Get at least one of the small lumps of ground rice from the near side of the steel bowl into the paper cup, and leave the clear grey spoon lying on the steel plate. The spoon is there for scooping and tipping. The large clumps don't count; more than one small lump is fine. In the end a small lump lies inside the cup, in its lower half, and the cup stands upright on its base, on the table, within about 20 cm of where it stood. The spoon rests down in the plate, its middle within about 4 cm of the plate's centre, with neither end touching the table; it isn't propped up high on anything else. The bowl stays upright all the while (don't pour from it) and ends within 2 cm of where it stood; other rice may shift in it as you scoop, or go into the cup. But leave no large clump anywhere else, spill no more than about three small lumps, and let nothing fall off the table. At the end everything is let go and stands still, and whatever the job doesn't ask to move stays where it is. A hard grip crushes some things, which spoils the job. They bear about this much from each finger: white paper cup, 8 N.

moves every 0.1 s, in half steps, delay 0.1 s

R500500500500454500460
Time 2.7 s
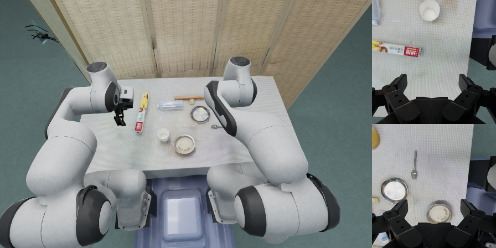C560 R547702380498600500507500400085e558619262 L424702374499600501508501400085e431619255

R500500500502406500460
R502500500502394502460
R504500500502396500460
R504498500502396500463
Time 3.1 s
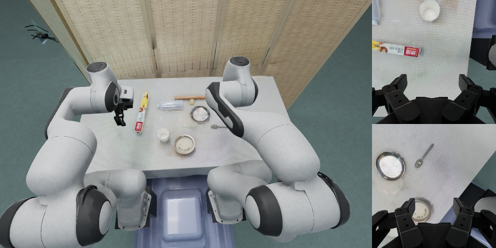C560 R547702380498600500575501433053e565619263 L424702374499600501508501400085e431619255

R502498500502396500473
R504498500502396502483
R504498500502394500492
R515522515498426498500
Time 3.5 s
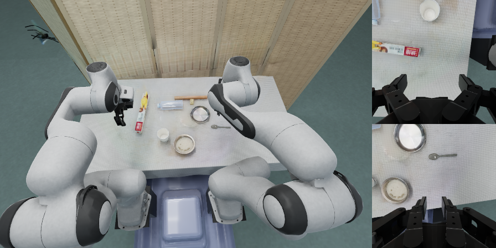C560 R547702380498600500600502510026e574620266 L424702374499600501508501400085e431619255

R525546529496458496500
R519538527498480496500
R513534527500480498500
R519538527502468500500
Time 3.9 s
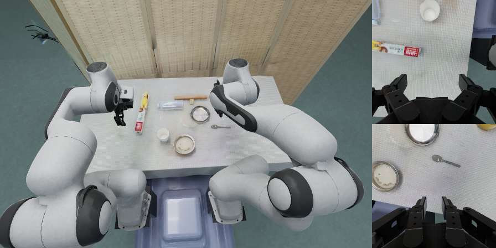C560 R550710384501600498594500533026e576618273 L424702374499600501508501400085e431619255

R519538523500480500500
R515542523500480500500
R515542527502468500500
R517538521502480500500
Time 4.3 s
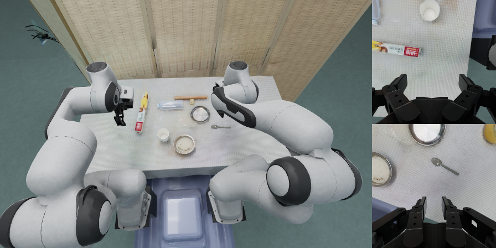C560 R554719389501600499586500552026e576616279 L424702374499600501508501400085e431619255

R517542521502480500500
R513544523502468500500
R515540519500482500500
R513544521500480500500
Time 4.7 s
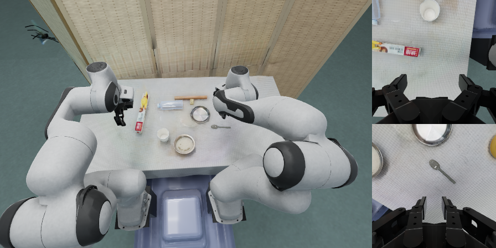C560 R557728393501600499577500564026e574614287 L424702374499600501508501400085e431619255

R513546525500468500500
R515542519500480500500
R513542521502480500500
R507544520502468502500
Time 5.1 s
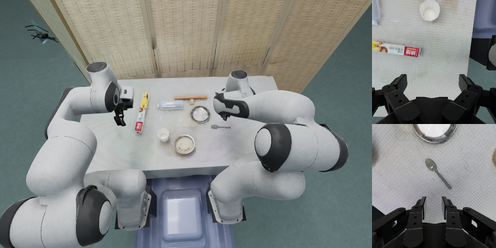C560 R559736397501600500563499578026e571612297 L424702374499600501508501400085e431619255

R513542515500480502500
R509546516500480500500
R507548518500468502500
R513544513500482500500
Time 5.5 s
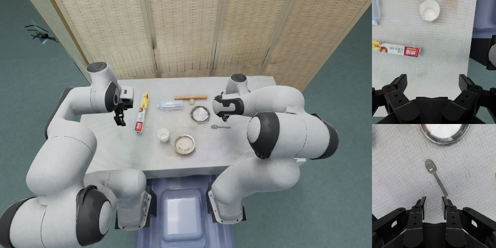C560 R561746399500600499545500589026e566612306 L424702374499600501508501400085e431619255

R507544514502480500500
R503548516502468502500
R512544511500482502500
R508542510500484498500
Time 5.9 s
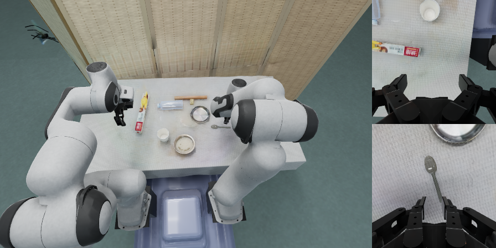C560 R564756401501600500531500595026e556613318 L424702374499600501508501400085e431619255

R498534510500476502500
R510544508502478500500
R504528508502488500500
R498516506500492502500
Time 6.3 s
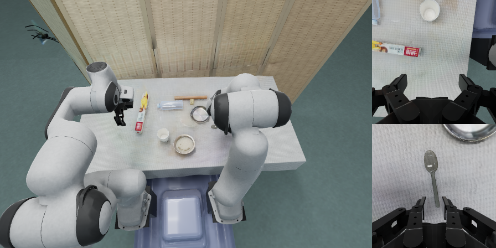C560 R563763403501600500517500598026e546616327 L424702374499600501508501400085e431619255

R504516504500488502500
R504524502500488500500
R500522504500492500500
R500516504500494500500
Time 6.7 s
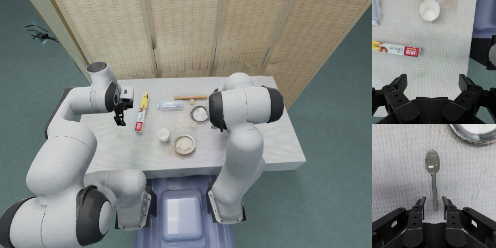C560 R564767403500600499510501600026e543618331 L424702374499600501508501400085e431619255

R502512504502492500500
R502514502502492500500
R502516502500494500500e513506515
R504512502e518504511
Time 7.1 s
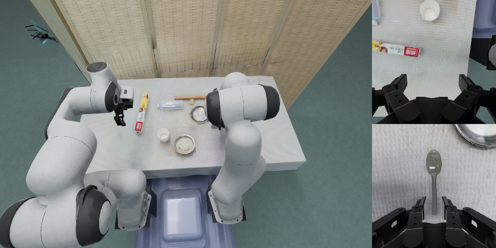C560 R563770403500600500504500600026e543619333 L424702374499600501508501400085e431619255

R504502504
hold
R496498502
hold
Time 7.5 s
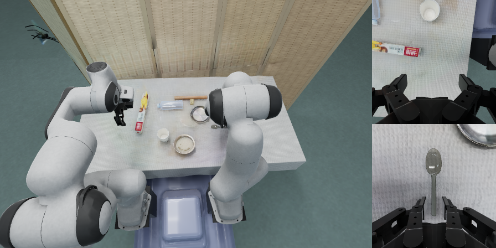C560 R564770403500600500504500600026e544619335 L424702374499600501508501400085e431619255

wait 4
R500506500
R500512498
R500512500
R498512502
R498512504e516504511
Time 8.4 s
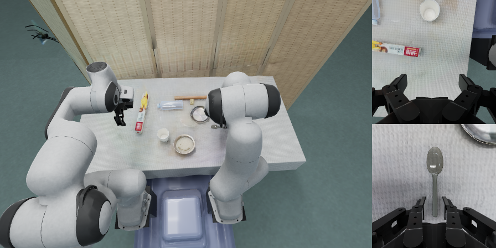C560 R564772403500600499504501600026e545620336 L424702374499600501508501400085e431619255

R500512502e520502509
R504512502
R498512500
R494510502
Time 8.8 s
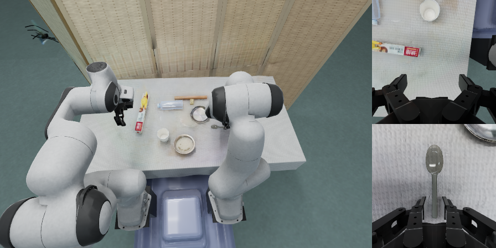C560 R564774403500600499504501600026e547621338 L424702374499600501508501400085e431619255

R498510502
R500508504e518504509
R500512502e520504509
R504510502
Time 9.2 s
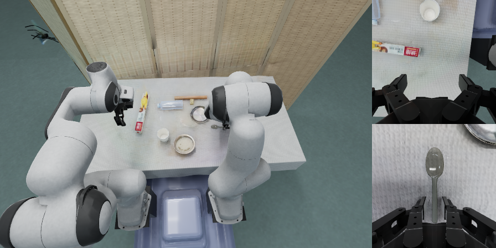C560 R564776403500600499504501600026e547622339 L424702374499600501508501400085e431619255

R500508500
R494510502
R498510502
R500510502e514504509
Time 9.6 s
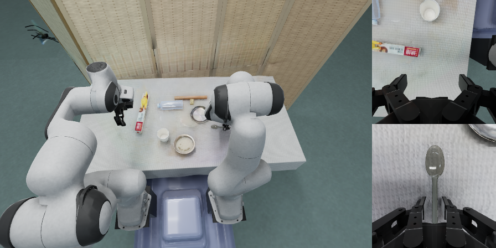C560 R564777403500600500504500600026e549622340 L424702374499600501508501400085e431619255

R500500500
hold
hold
hold
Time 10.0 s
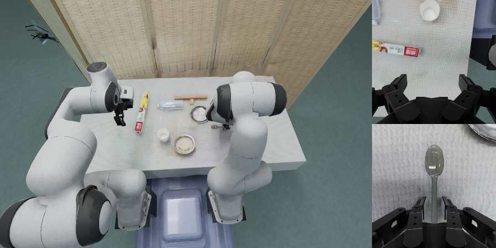C560 R564777403500600499504501600026e550622340 L424702374499600501508501400085e431619255

hold
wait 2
R500500500500500500474
R500500500502500500474
R500500500500500500478
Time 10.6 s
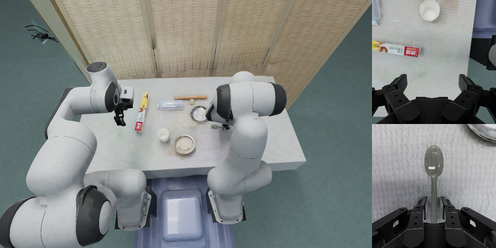C560 R564777403500600500504500600013e550622340 L424702374499600501508501400085e431619255

R500502498500500500487
R498500498500500502492
R498500498500500500492e510500498
R498490498500500500492
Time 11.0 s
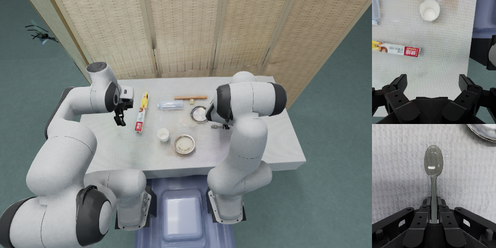C560 R564777403499600500504500600008e551621339 L424702374499600501508501400085e431619255

R500478498
R476442491500484496492
R457414482500470490492
R427416467501468486492
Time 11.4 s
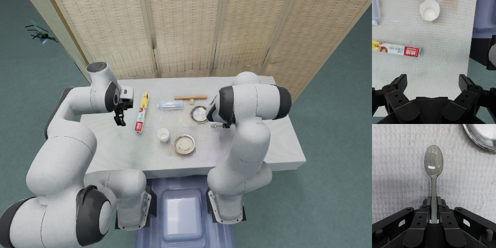C560 R559767402503600500492500600008e552618331 L424702374499600501508501400085e431619255

R424436462503468486492
R431464469503472488492
R439474473502476492492
R445478475502478492492
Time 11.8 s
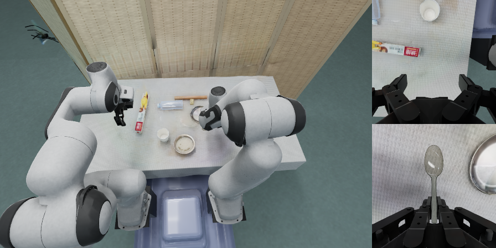C560 R543757395511599503470500595008e553612315 L424702374499600501508501400085e431619255

R469484487502488494492
R465488484504488494492
R453492482504480494492
R431490473504478492492
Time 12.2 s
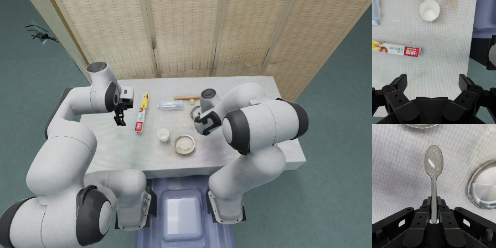C560 R534755391514599507457500591008e552611311 L424702374499600501508501400085e431619255

R461492484502488496492
R468496489504488496492
R455500484506480494492
R435502475506480492492
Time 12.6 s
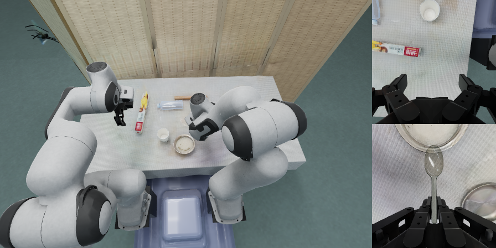C560 R524755387517598511446500584008e551611308 L424702374499600501508501400085e431619255

R459498484504488496492
R478502495502490496492
R476508495504490496492
R468512491504490496492
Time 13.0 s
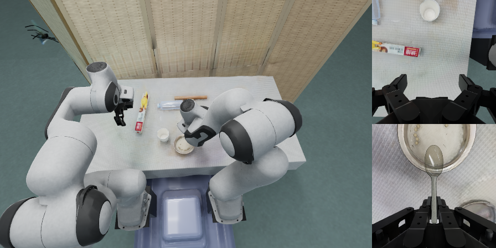C560 R516756383519597515439500579008e549611308 L424702374499600501508501400085e431619255

R474510495504492498492
R484504499502494500492
R486504499502494500492
R486504497502494498492
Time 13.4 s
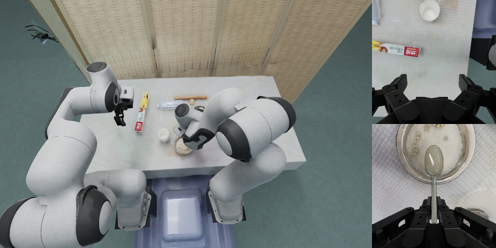C560 R512758381519597517434500575008e546611310 L424702374499600501508501400085e431619255

R486504499
R486502499502496498492
R488502499
R494502500
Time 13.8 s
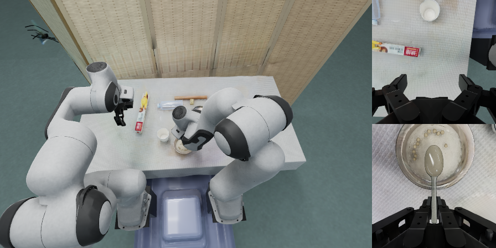C560 R509758380520596518432500573008e545612311 L424702374499600501508501400085e431619255

hold
R500498504
R500498504
R500498504
hold
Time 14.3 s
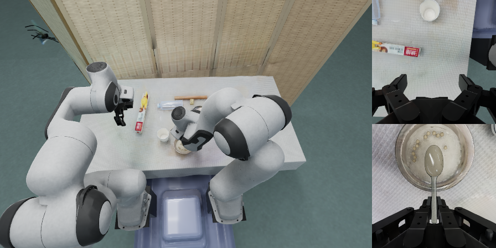C560 R509759381520596518432500573008e545612311 L424702374499600501508501400085e431619255

hold
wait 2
R498506496508508492492
R498512490515516483492
R495516486517518479492
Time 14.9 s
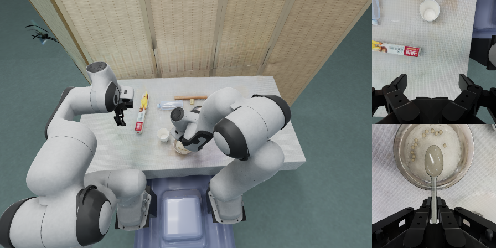C560 R509760380527594522437500577008e543612313 L424702374499600501508501400085e431619255

R493516488517520479492
R494516494511512488492
R492518498
R496510498
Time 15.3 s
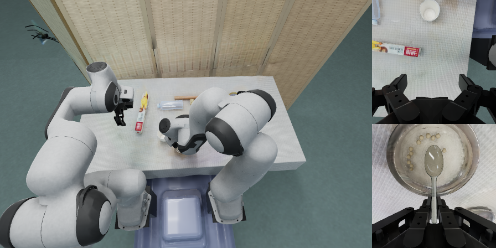C560 R508763378537589526444499583008e538614316 L424702374499600501508501400085e431619255

R494504496
R486502491
R488502491
R488502491
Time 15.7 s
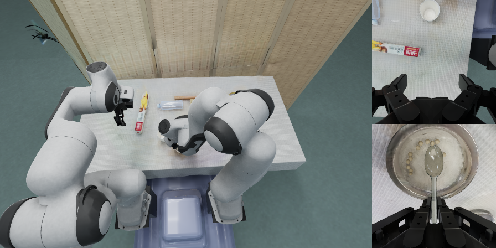C560 R506764377537589526444499583008e537614317 L424702374499600501508501400085e431619255

R488502491
R490504492498500500492
R492504494496500502492
R496508496491500512492
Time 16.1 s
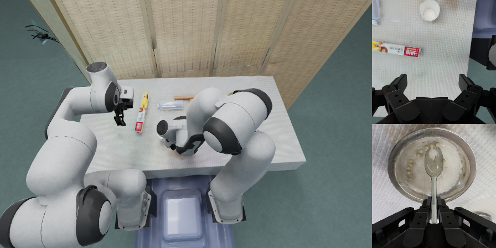C560 R504764375537589526443499582008e537614318 L424702374499600501508501400085e431619255

R498510498487500517492
R506508500483500521492
R504502498483500523492
R500496498483500525492
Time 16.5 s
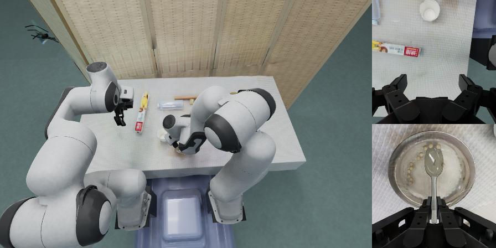C560 R504766376523596516444499583008e539614318 L424702374499600501508501400085e431619255

R504494496483500523492
R502488496483500525492
R500484496481500527492
R481462513487492517492
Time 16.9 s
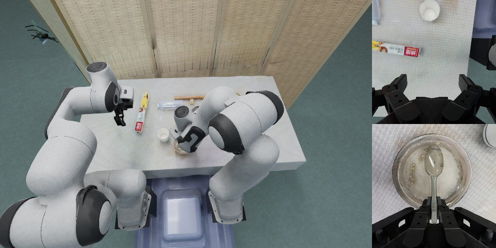C560 R505764376505600504444500583008e542613315 L424702374499600501508501400085e431619255

R458444532496484508492
R446448542498486500492
R450470540498488500492
R462488534498490500492
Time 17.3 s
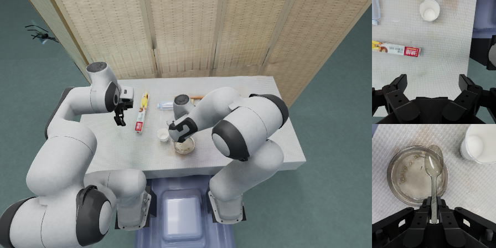C560 R495754384502600503436499576008e543612313 L424702374499600501508501400085e431619255

R458492536498490502492
R458490536498488502492
R458492536498490502492
R477498517
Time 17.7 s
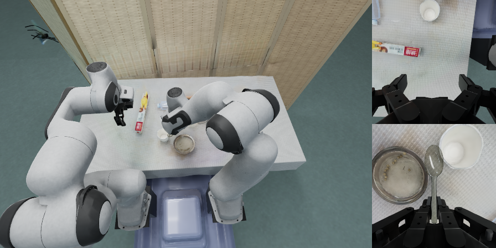C560 R487752391501600502430499571008e540614318 L424702374499600501508501400085e431619255

R481500513498496500492
R481500515500494500492
R475498519
R483500513498496500492
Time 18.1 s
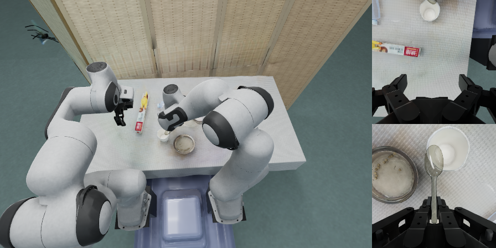C560 R483752395501600502428499569008e537615321 L424702374499600501508501400085e431619255

R488498509
R487498511
R488500509500498500492
R488502507500496500492
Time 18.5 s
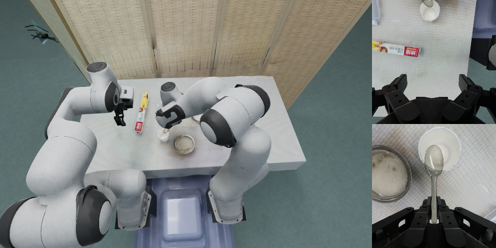C560 R481752397501600502427500568008e536616323 L424702374499600501508501400085e431619255

R490500508
R494500506
hold
hold
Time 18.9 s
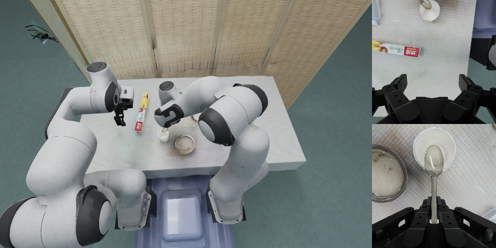C560 R479752398501600502426500567008e536616324 L424702374499600501508501400085e431619255

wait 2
R527502485504492496492
R551502472510488490492
R562500467512488491492
R556502467514488493492
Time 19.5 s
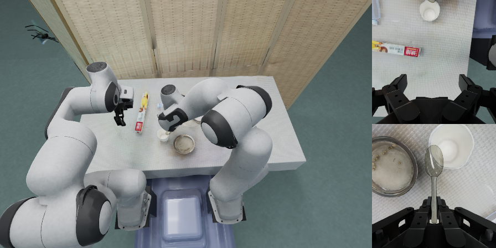C560 R487753393506600507421501561008e538615320 L424702374499600501508501400085e431619255

R557508469514488491492
R556510469514490491492
R547514474512492493492
R539518484512492495492
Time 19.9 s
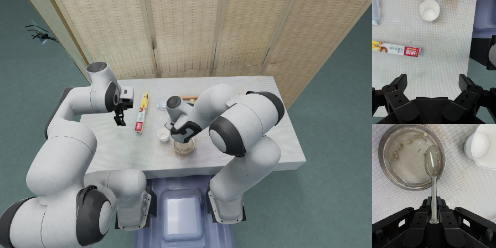C560 R498755387512598517416501554008e542613314 L424702374499600501508501400085e431619255

R535520484510492496492
R527516485508494498492
R520508491506496498492
R510504496
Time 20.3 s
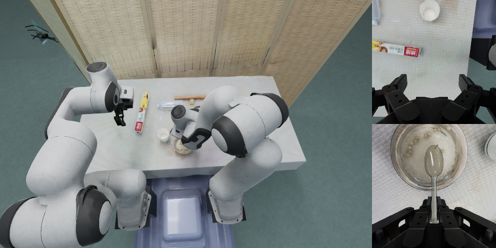C560 R504758384513596523414500550008e544612314 L424702374499600501508501400085e431619255

R500506496510500494492
R496510494514500493492
R496512494516500491492
R496512498512500493492
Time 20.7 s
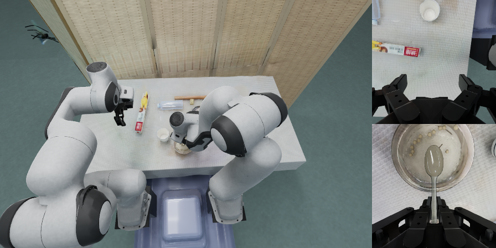C560 R504760383518594530413500550008e543613315 L424702374499600501508501400085e431619255

R496510498514500493492
R494512494514500493492
R496508496510500494492
R496502502
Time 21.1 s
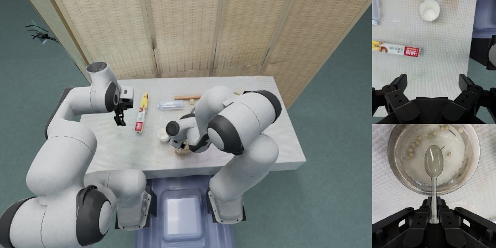C560 R503762382522589539413500550008e541613316 L424702374499600501508501400085e431619255

hold
hold
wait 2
R500506496
R500510494
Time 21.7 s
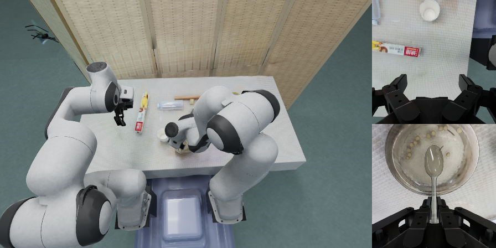C560 R503762382523589539413500550008e540614317 L424702374499600501508501400085e431619255

R498510490
R494504490
R492500490
R493500488
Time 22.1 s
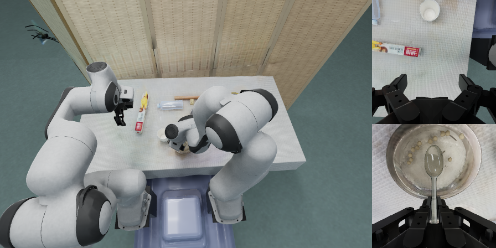C560 R503764380522589539413500549008e539614318 L424702374499600501508501400085e431619255

R495500488
R495500488
R495500488500502500492
R494502490498502502492
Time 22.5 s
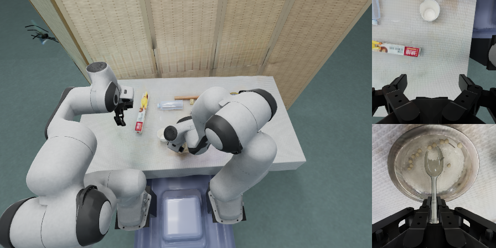C560 R502764378522589539413500550008e539614318 L424702374499600501508501400085e431619255

R496504492490502508492
R500508498481500511492
R504508502475500513492
R502504502475500513492
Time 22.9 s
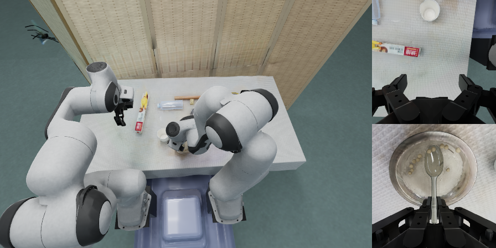C560 R502766378516594529414500550008e540614318 L424702374499600501508501400085e431619255

R498498498473500515492
R500492496475500515492
R500486496473500515492
R498484496471500517492
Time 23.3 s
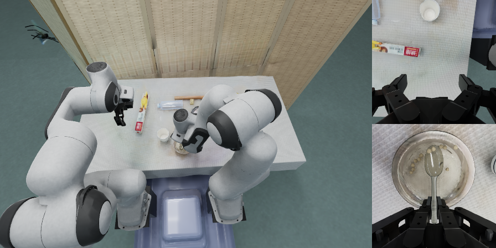C560 R502765378506599511414500550008e541614318 L424702374499600501508501400085e431619255

R479464511479506511492
R465442526490512508492
R450444536496512502492
R450468534498510500492
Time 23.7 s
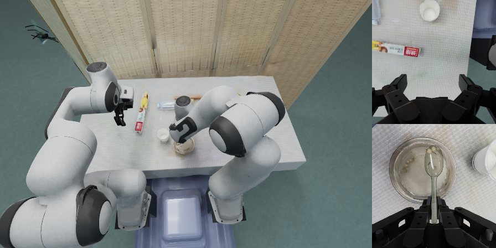C560 R496755383501600503417499556008e542613315 L424702374499600501508501400085e431619255

R465490526498508500492
R465492528498508500492
R463490528500508500492
R458490532500508500492
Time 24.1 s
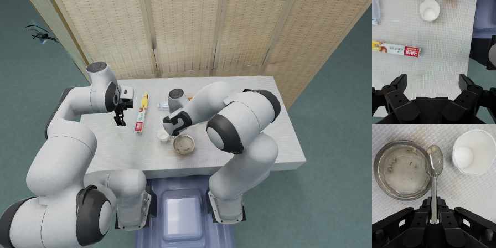C560 R488753390501600502421499561008e540614318 L424702374499600501508501400085e431619255

R477498517
R485498511498504500492
R483498511
R477498517500504500492
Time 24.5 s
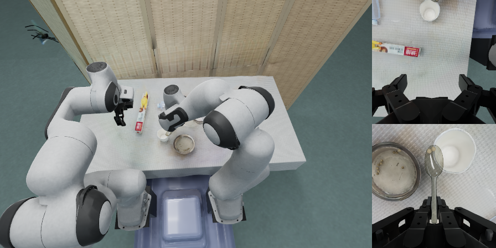C560 R484752394501600502423499563008e538615322 L424702374499600501508501400085e431619255

R479500513
R486500507500504498492
R490498508
R488498507
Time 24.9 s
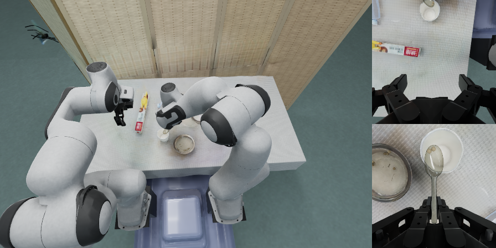C560 R480752396501600502424500566008e536616324 L424702374499600501508501400085e431619255

R488498507498502500492
R490500506
R492498504
R496500500
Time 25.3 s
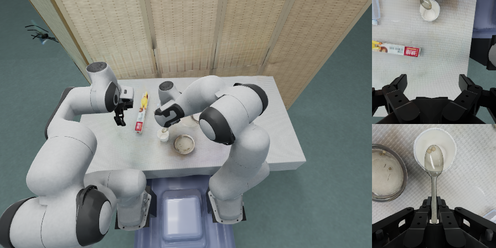C560 R479752398501600501425500566008e536617325 L424702374499600501508501400085e431619255

hold
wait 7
R500492498512502491492
R498482496525502479492
R496480492533500471492
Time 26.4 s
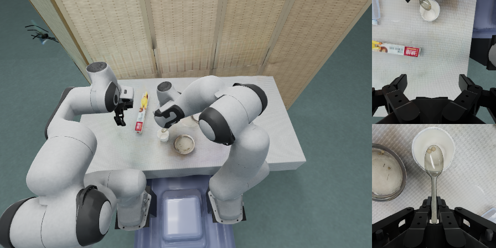C560 R478751398508599509425500567008e535617324 L424702374499600501508501400085e431619255

R498484492531500471492
R500490500529500473492
R496490498529500475492
R490494494531500475492
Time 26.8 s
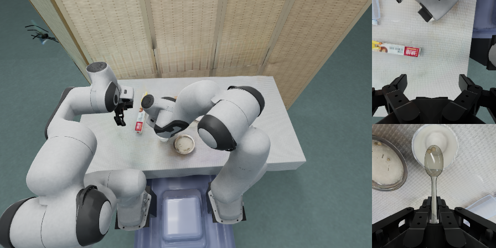C560 R477748396527592530425501567008e532617321 L424702374499600501508501400085e431619255

R490498492531500473492
R488500491531500473492
R486498491529500475492
R486496491529500475492
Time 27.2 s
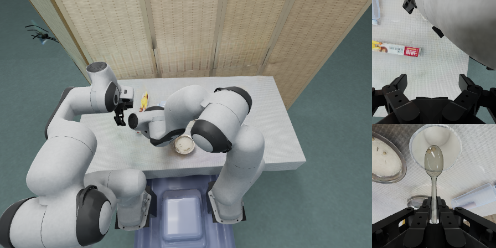C560 R475747394544576548425500567008e525619321 L424702374499600501508501400085e431619255

R486494489529500473492
R486498491521500483492
R490500496512500493492
R506496510496500506492
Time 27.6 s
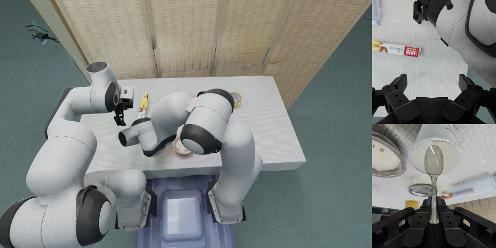C560 R473747391553561559426500567008e519622322 L424702374499600501508501400085e431619255

R511498517483500515492
R519492521473498523492
R523488521473498525492
R517484519471500527492 L500506496
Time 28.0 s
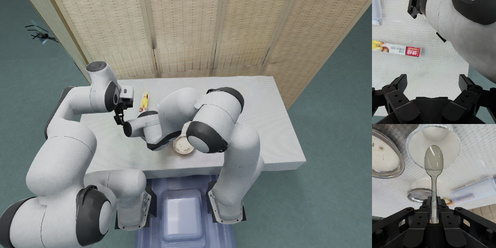C560 R476745396543577548426500567008e526619321 L424702374500600500508500400085e431619255

R517490513471500527492
R523502515471498527492
R533510522473498525492
R533516524475500523492
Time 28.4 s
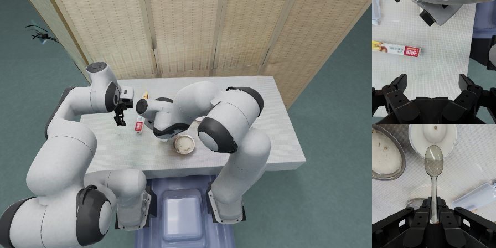C560 R481745400527591530426500567008e534616320 L424702374499600501508501400085e431619255

R521514517479498519492
R515510513483498515492
R510508504490500510492
R508508506492500508492
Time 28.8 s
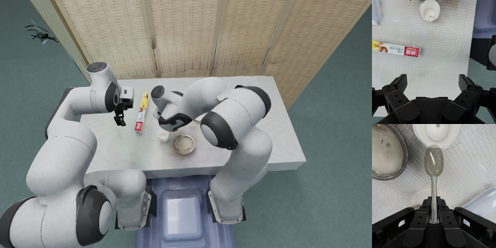C560 R485747403517597518426500567008e537616322 L424702374500600501508501400085e431619255

R506508506492498508492
R510508510492498510492
R510506510492500508492
R508506506492500508492
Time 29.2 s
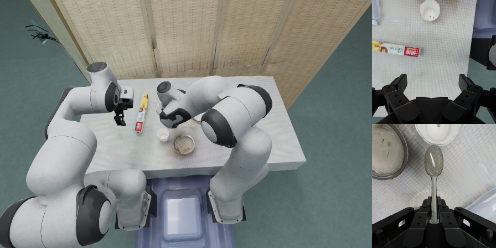C560 R487748405512599513426500567008e537616323 L424702374500600501508501400085e431619255

R508506506492500508492
R508506506494500506492
R502504504
R496502500
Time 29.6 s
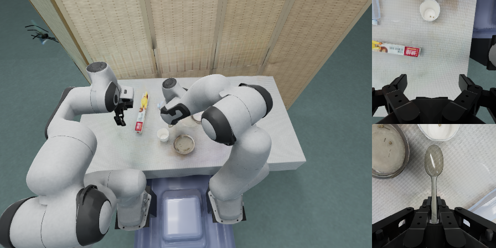C560 R489749406508599508426501567008e538616324 L424702374500600501508501400085e431619255

hold
hold
hold
R525502513502508500492
R553502528502516500492
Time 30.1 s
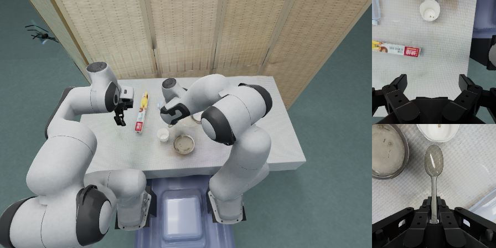C560 R489749406508599508428500569008e538616325 L424702374500600501508501400085e431619255

R570502537502518500492
R539500520500510500492
R531506515500510500492
R545510522500516500492
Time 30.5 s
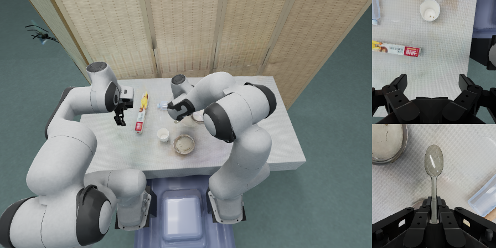C560 R500750412509599508436500576008e540616326 L424702374500600501508501400085e431619255

R567510533500518498492
R560512535500520500492
R553514530500520500492
R547516526500518500492
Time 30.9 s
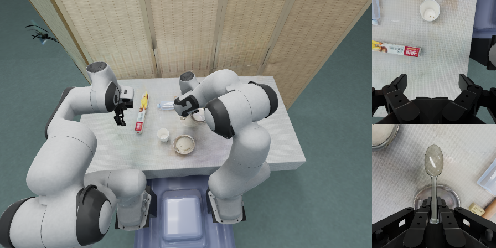C560 R513753419510599506448500586008e541618330 L424702374499600501508501400085e431619255

R551520526502520498492
R549524526502524498492
R539520522500516500492
R539524524500518500492
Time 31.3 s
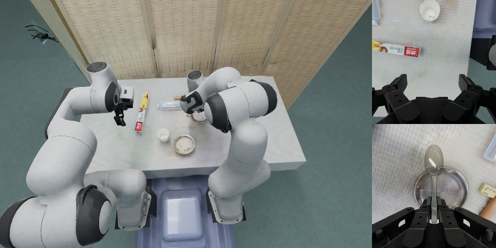C560 R524757424512599505462500592008e542620335 L424702374499600501508501400085e431619255

R539528524500526500492
R543540524500528498492
R533540520500524498492
R514524511500516500492
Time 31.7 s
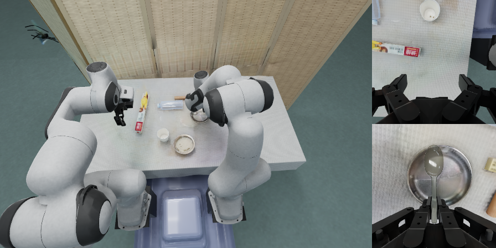C560 R532765428513599502481500598008e542624341 L424702374499600501508501400085e431619255

R510520508500514500492
R510520506500514500492
R510526506500512498492
R506520506502510500492
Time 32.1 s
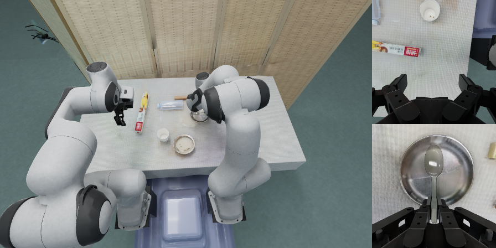C560 R534769429513599501491500600008e541626345 L424702374499600501508501400085e431619255

R504510506502508500492
R504510502
R500512502
R500514502
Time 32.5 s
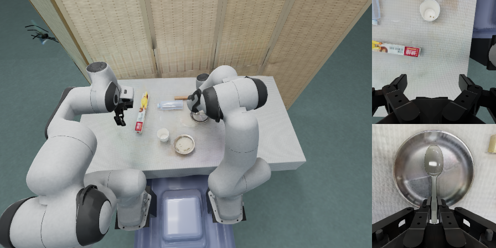C560 R534772429513599501494500600008e540628347 L424702374499600501508501400085e431619255

R500512502
R500508500
R500506500
hold
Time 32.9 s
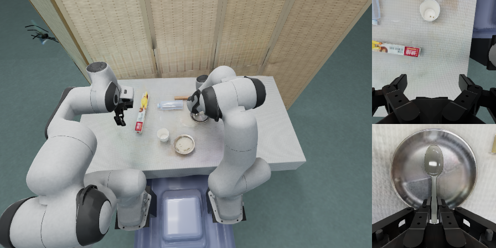C560 R534773429513599501494500600008e540629348 L424702374499600501508501400085e431619255

hold
hold
R500500502500500500530
R502498502498500500530
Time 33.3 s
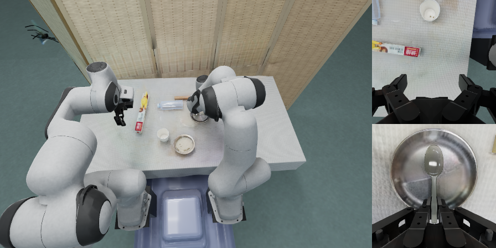C560 R534773429513599501494500600009e540629348 L424702374499600501508501400085e431619255

R502498502498500500529
R500500500500500500520
R500490500500500500511
R500478498
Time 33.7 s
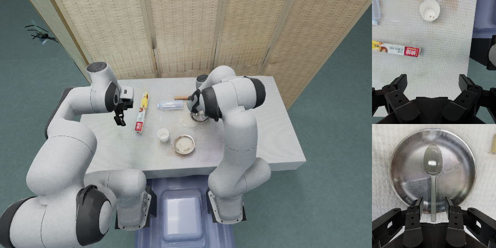C560 R534773430513599501494500600038e540628347 L424702374499600501508501400085e431619255

R500446498
R502424498
R502402496
R502396496
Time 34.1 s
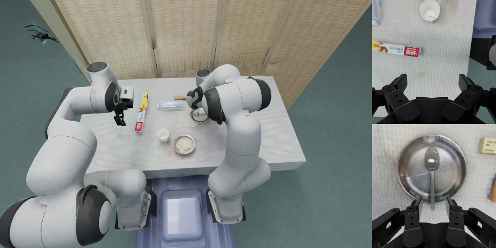C560 R535759430513599501495500600038e542623340 L424702374499600501508501400085e431619255

R500402494
R500414496
R502458498
R502490498
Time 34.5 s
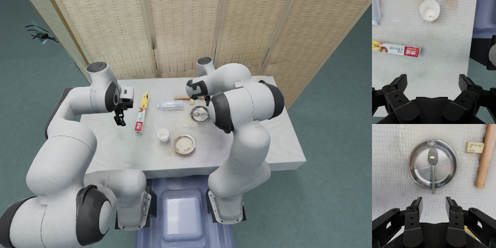C560 R534741430513599501495500600038e545618331 L424702374499600501508501400085e431619255

R502508498
hold
R500496500
hold
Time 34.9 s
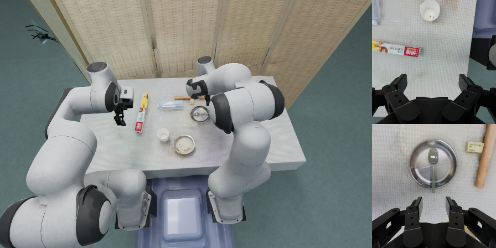C560 R534742430513599501495500600038e545617331 L424702374499600501508501400085e431619255

hold
hold
hold
hold
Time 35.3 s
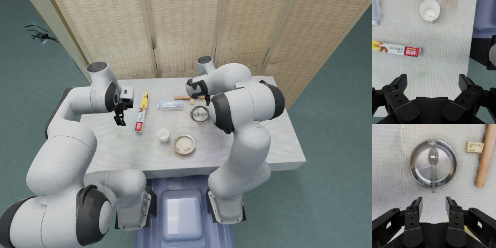C560 R534742430513599501495500600038e545617330 L424702374499600501508501400085e431619255

hold
hold
hold
hold
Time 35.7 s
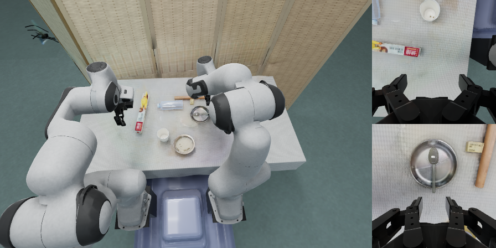C560 R534742430513599500495500600038e545617330 L424702374499600501508501400085e431619255

hold
hold
hold
hold
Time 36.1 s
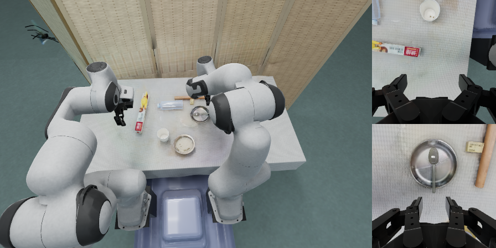C560 R534742430513599500495500600038e545617330 L424702374499600501508501400085e431619255

hold
hold
hold
hold
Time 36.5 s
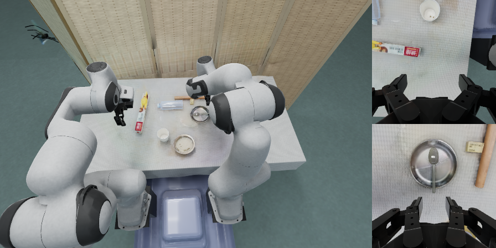C560 R534742430513599500495500600038e545617330 L424702374499600501508501400085e431619255

done
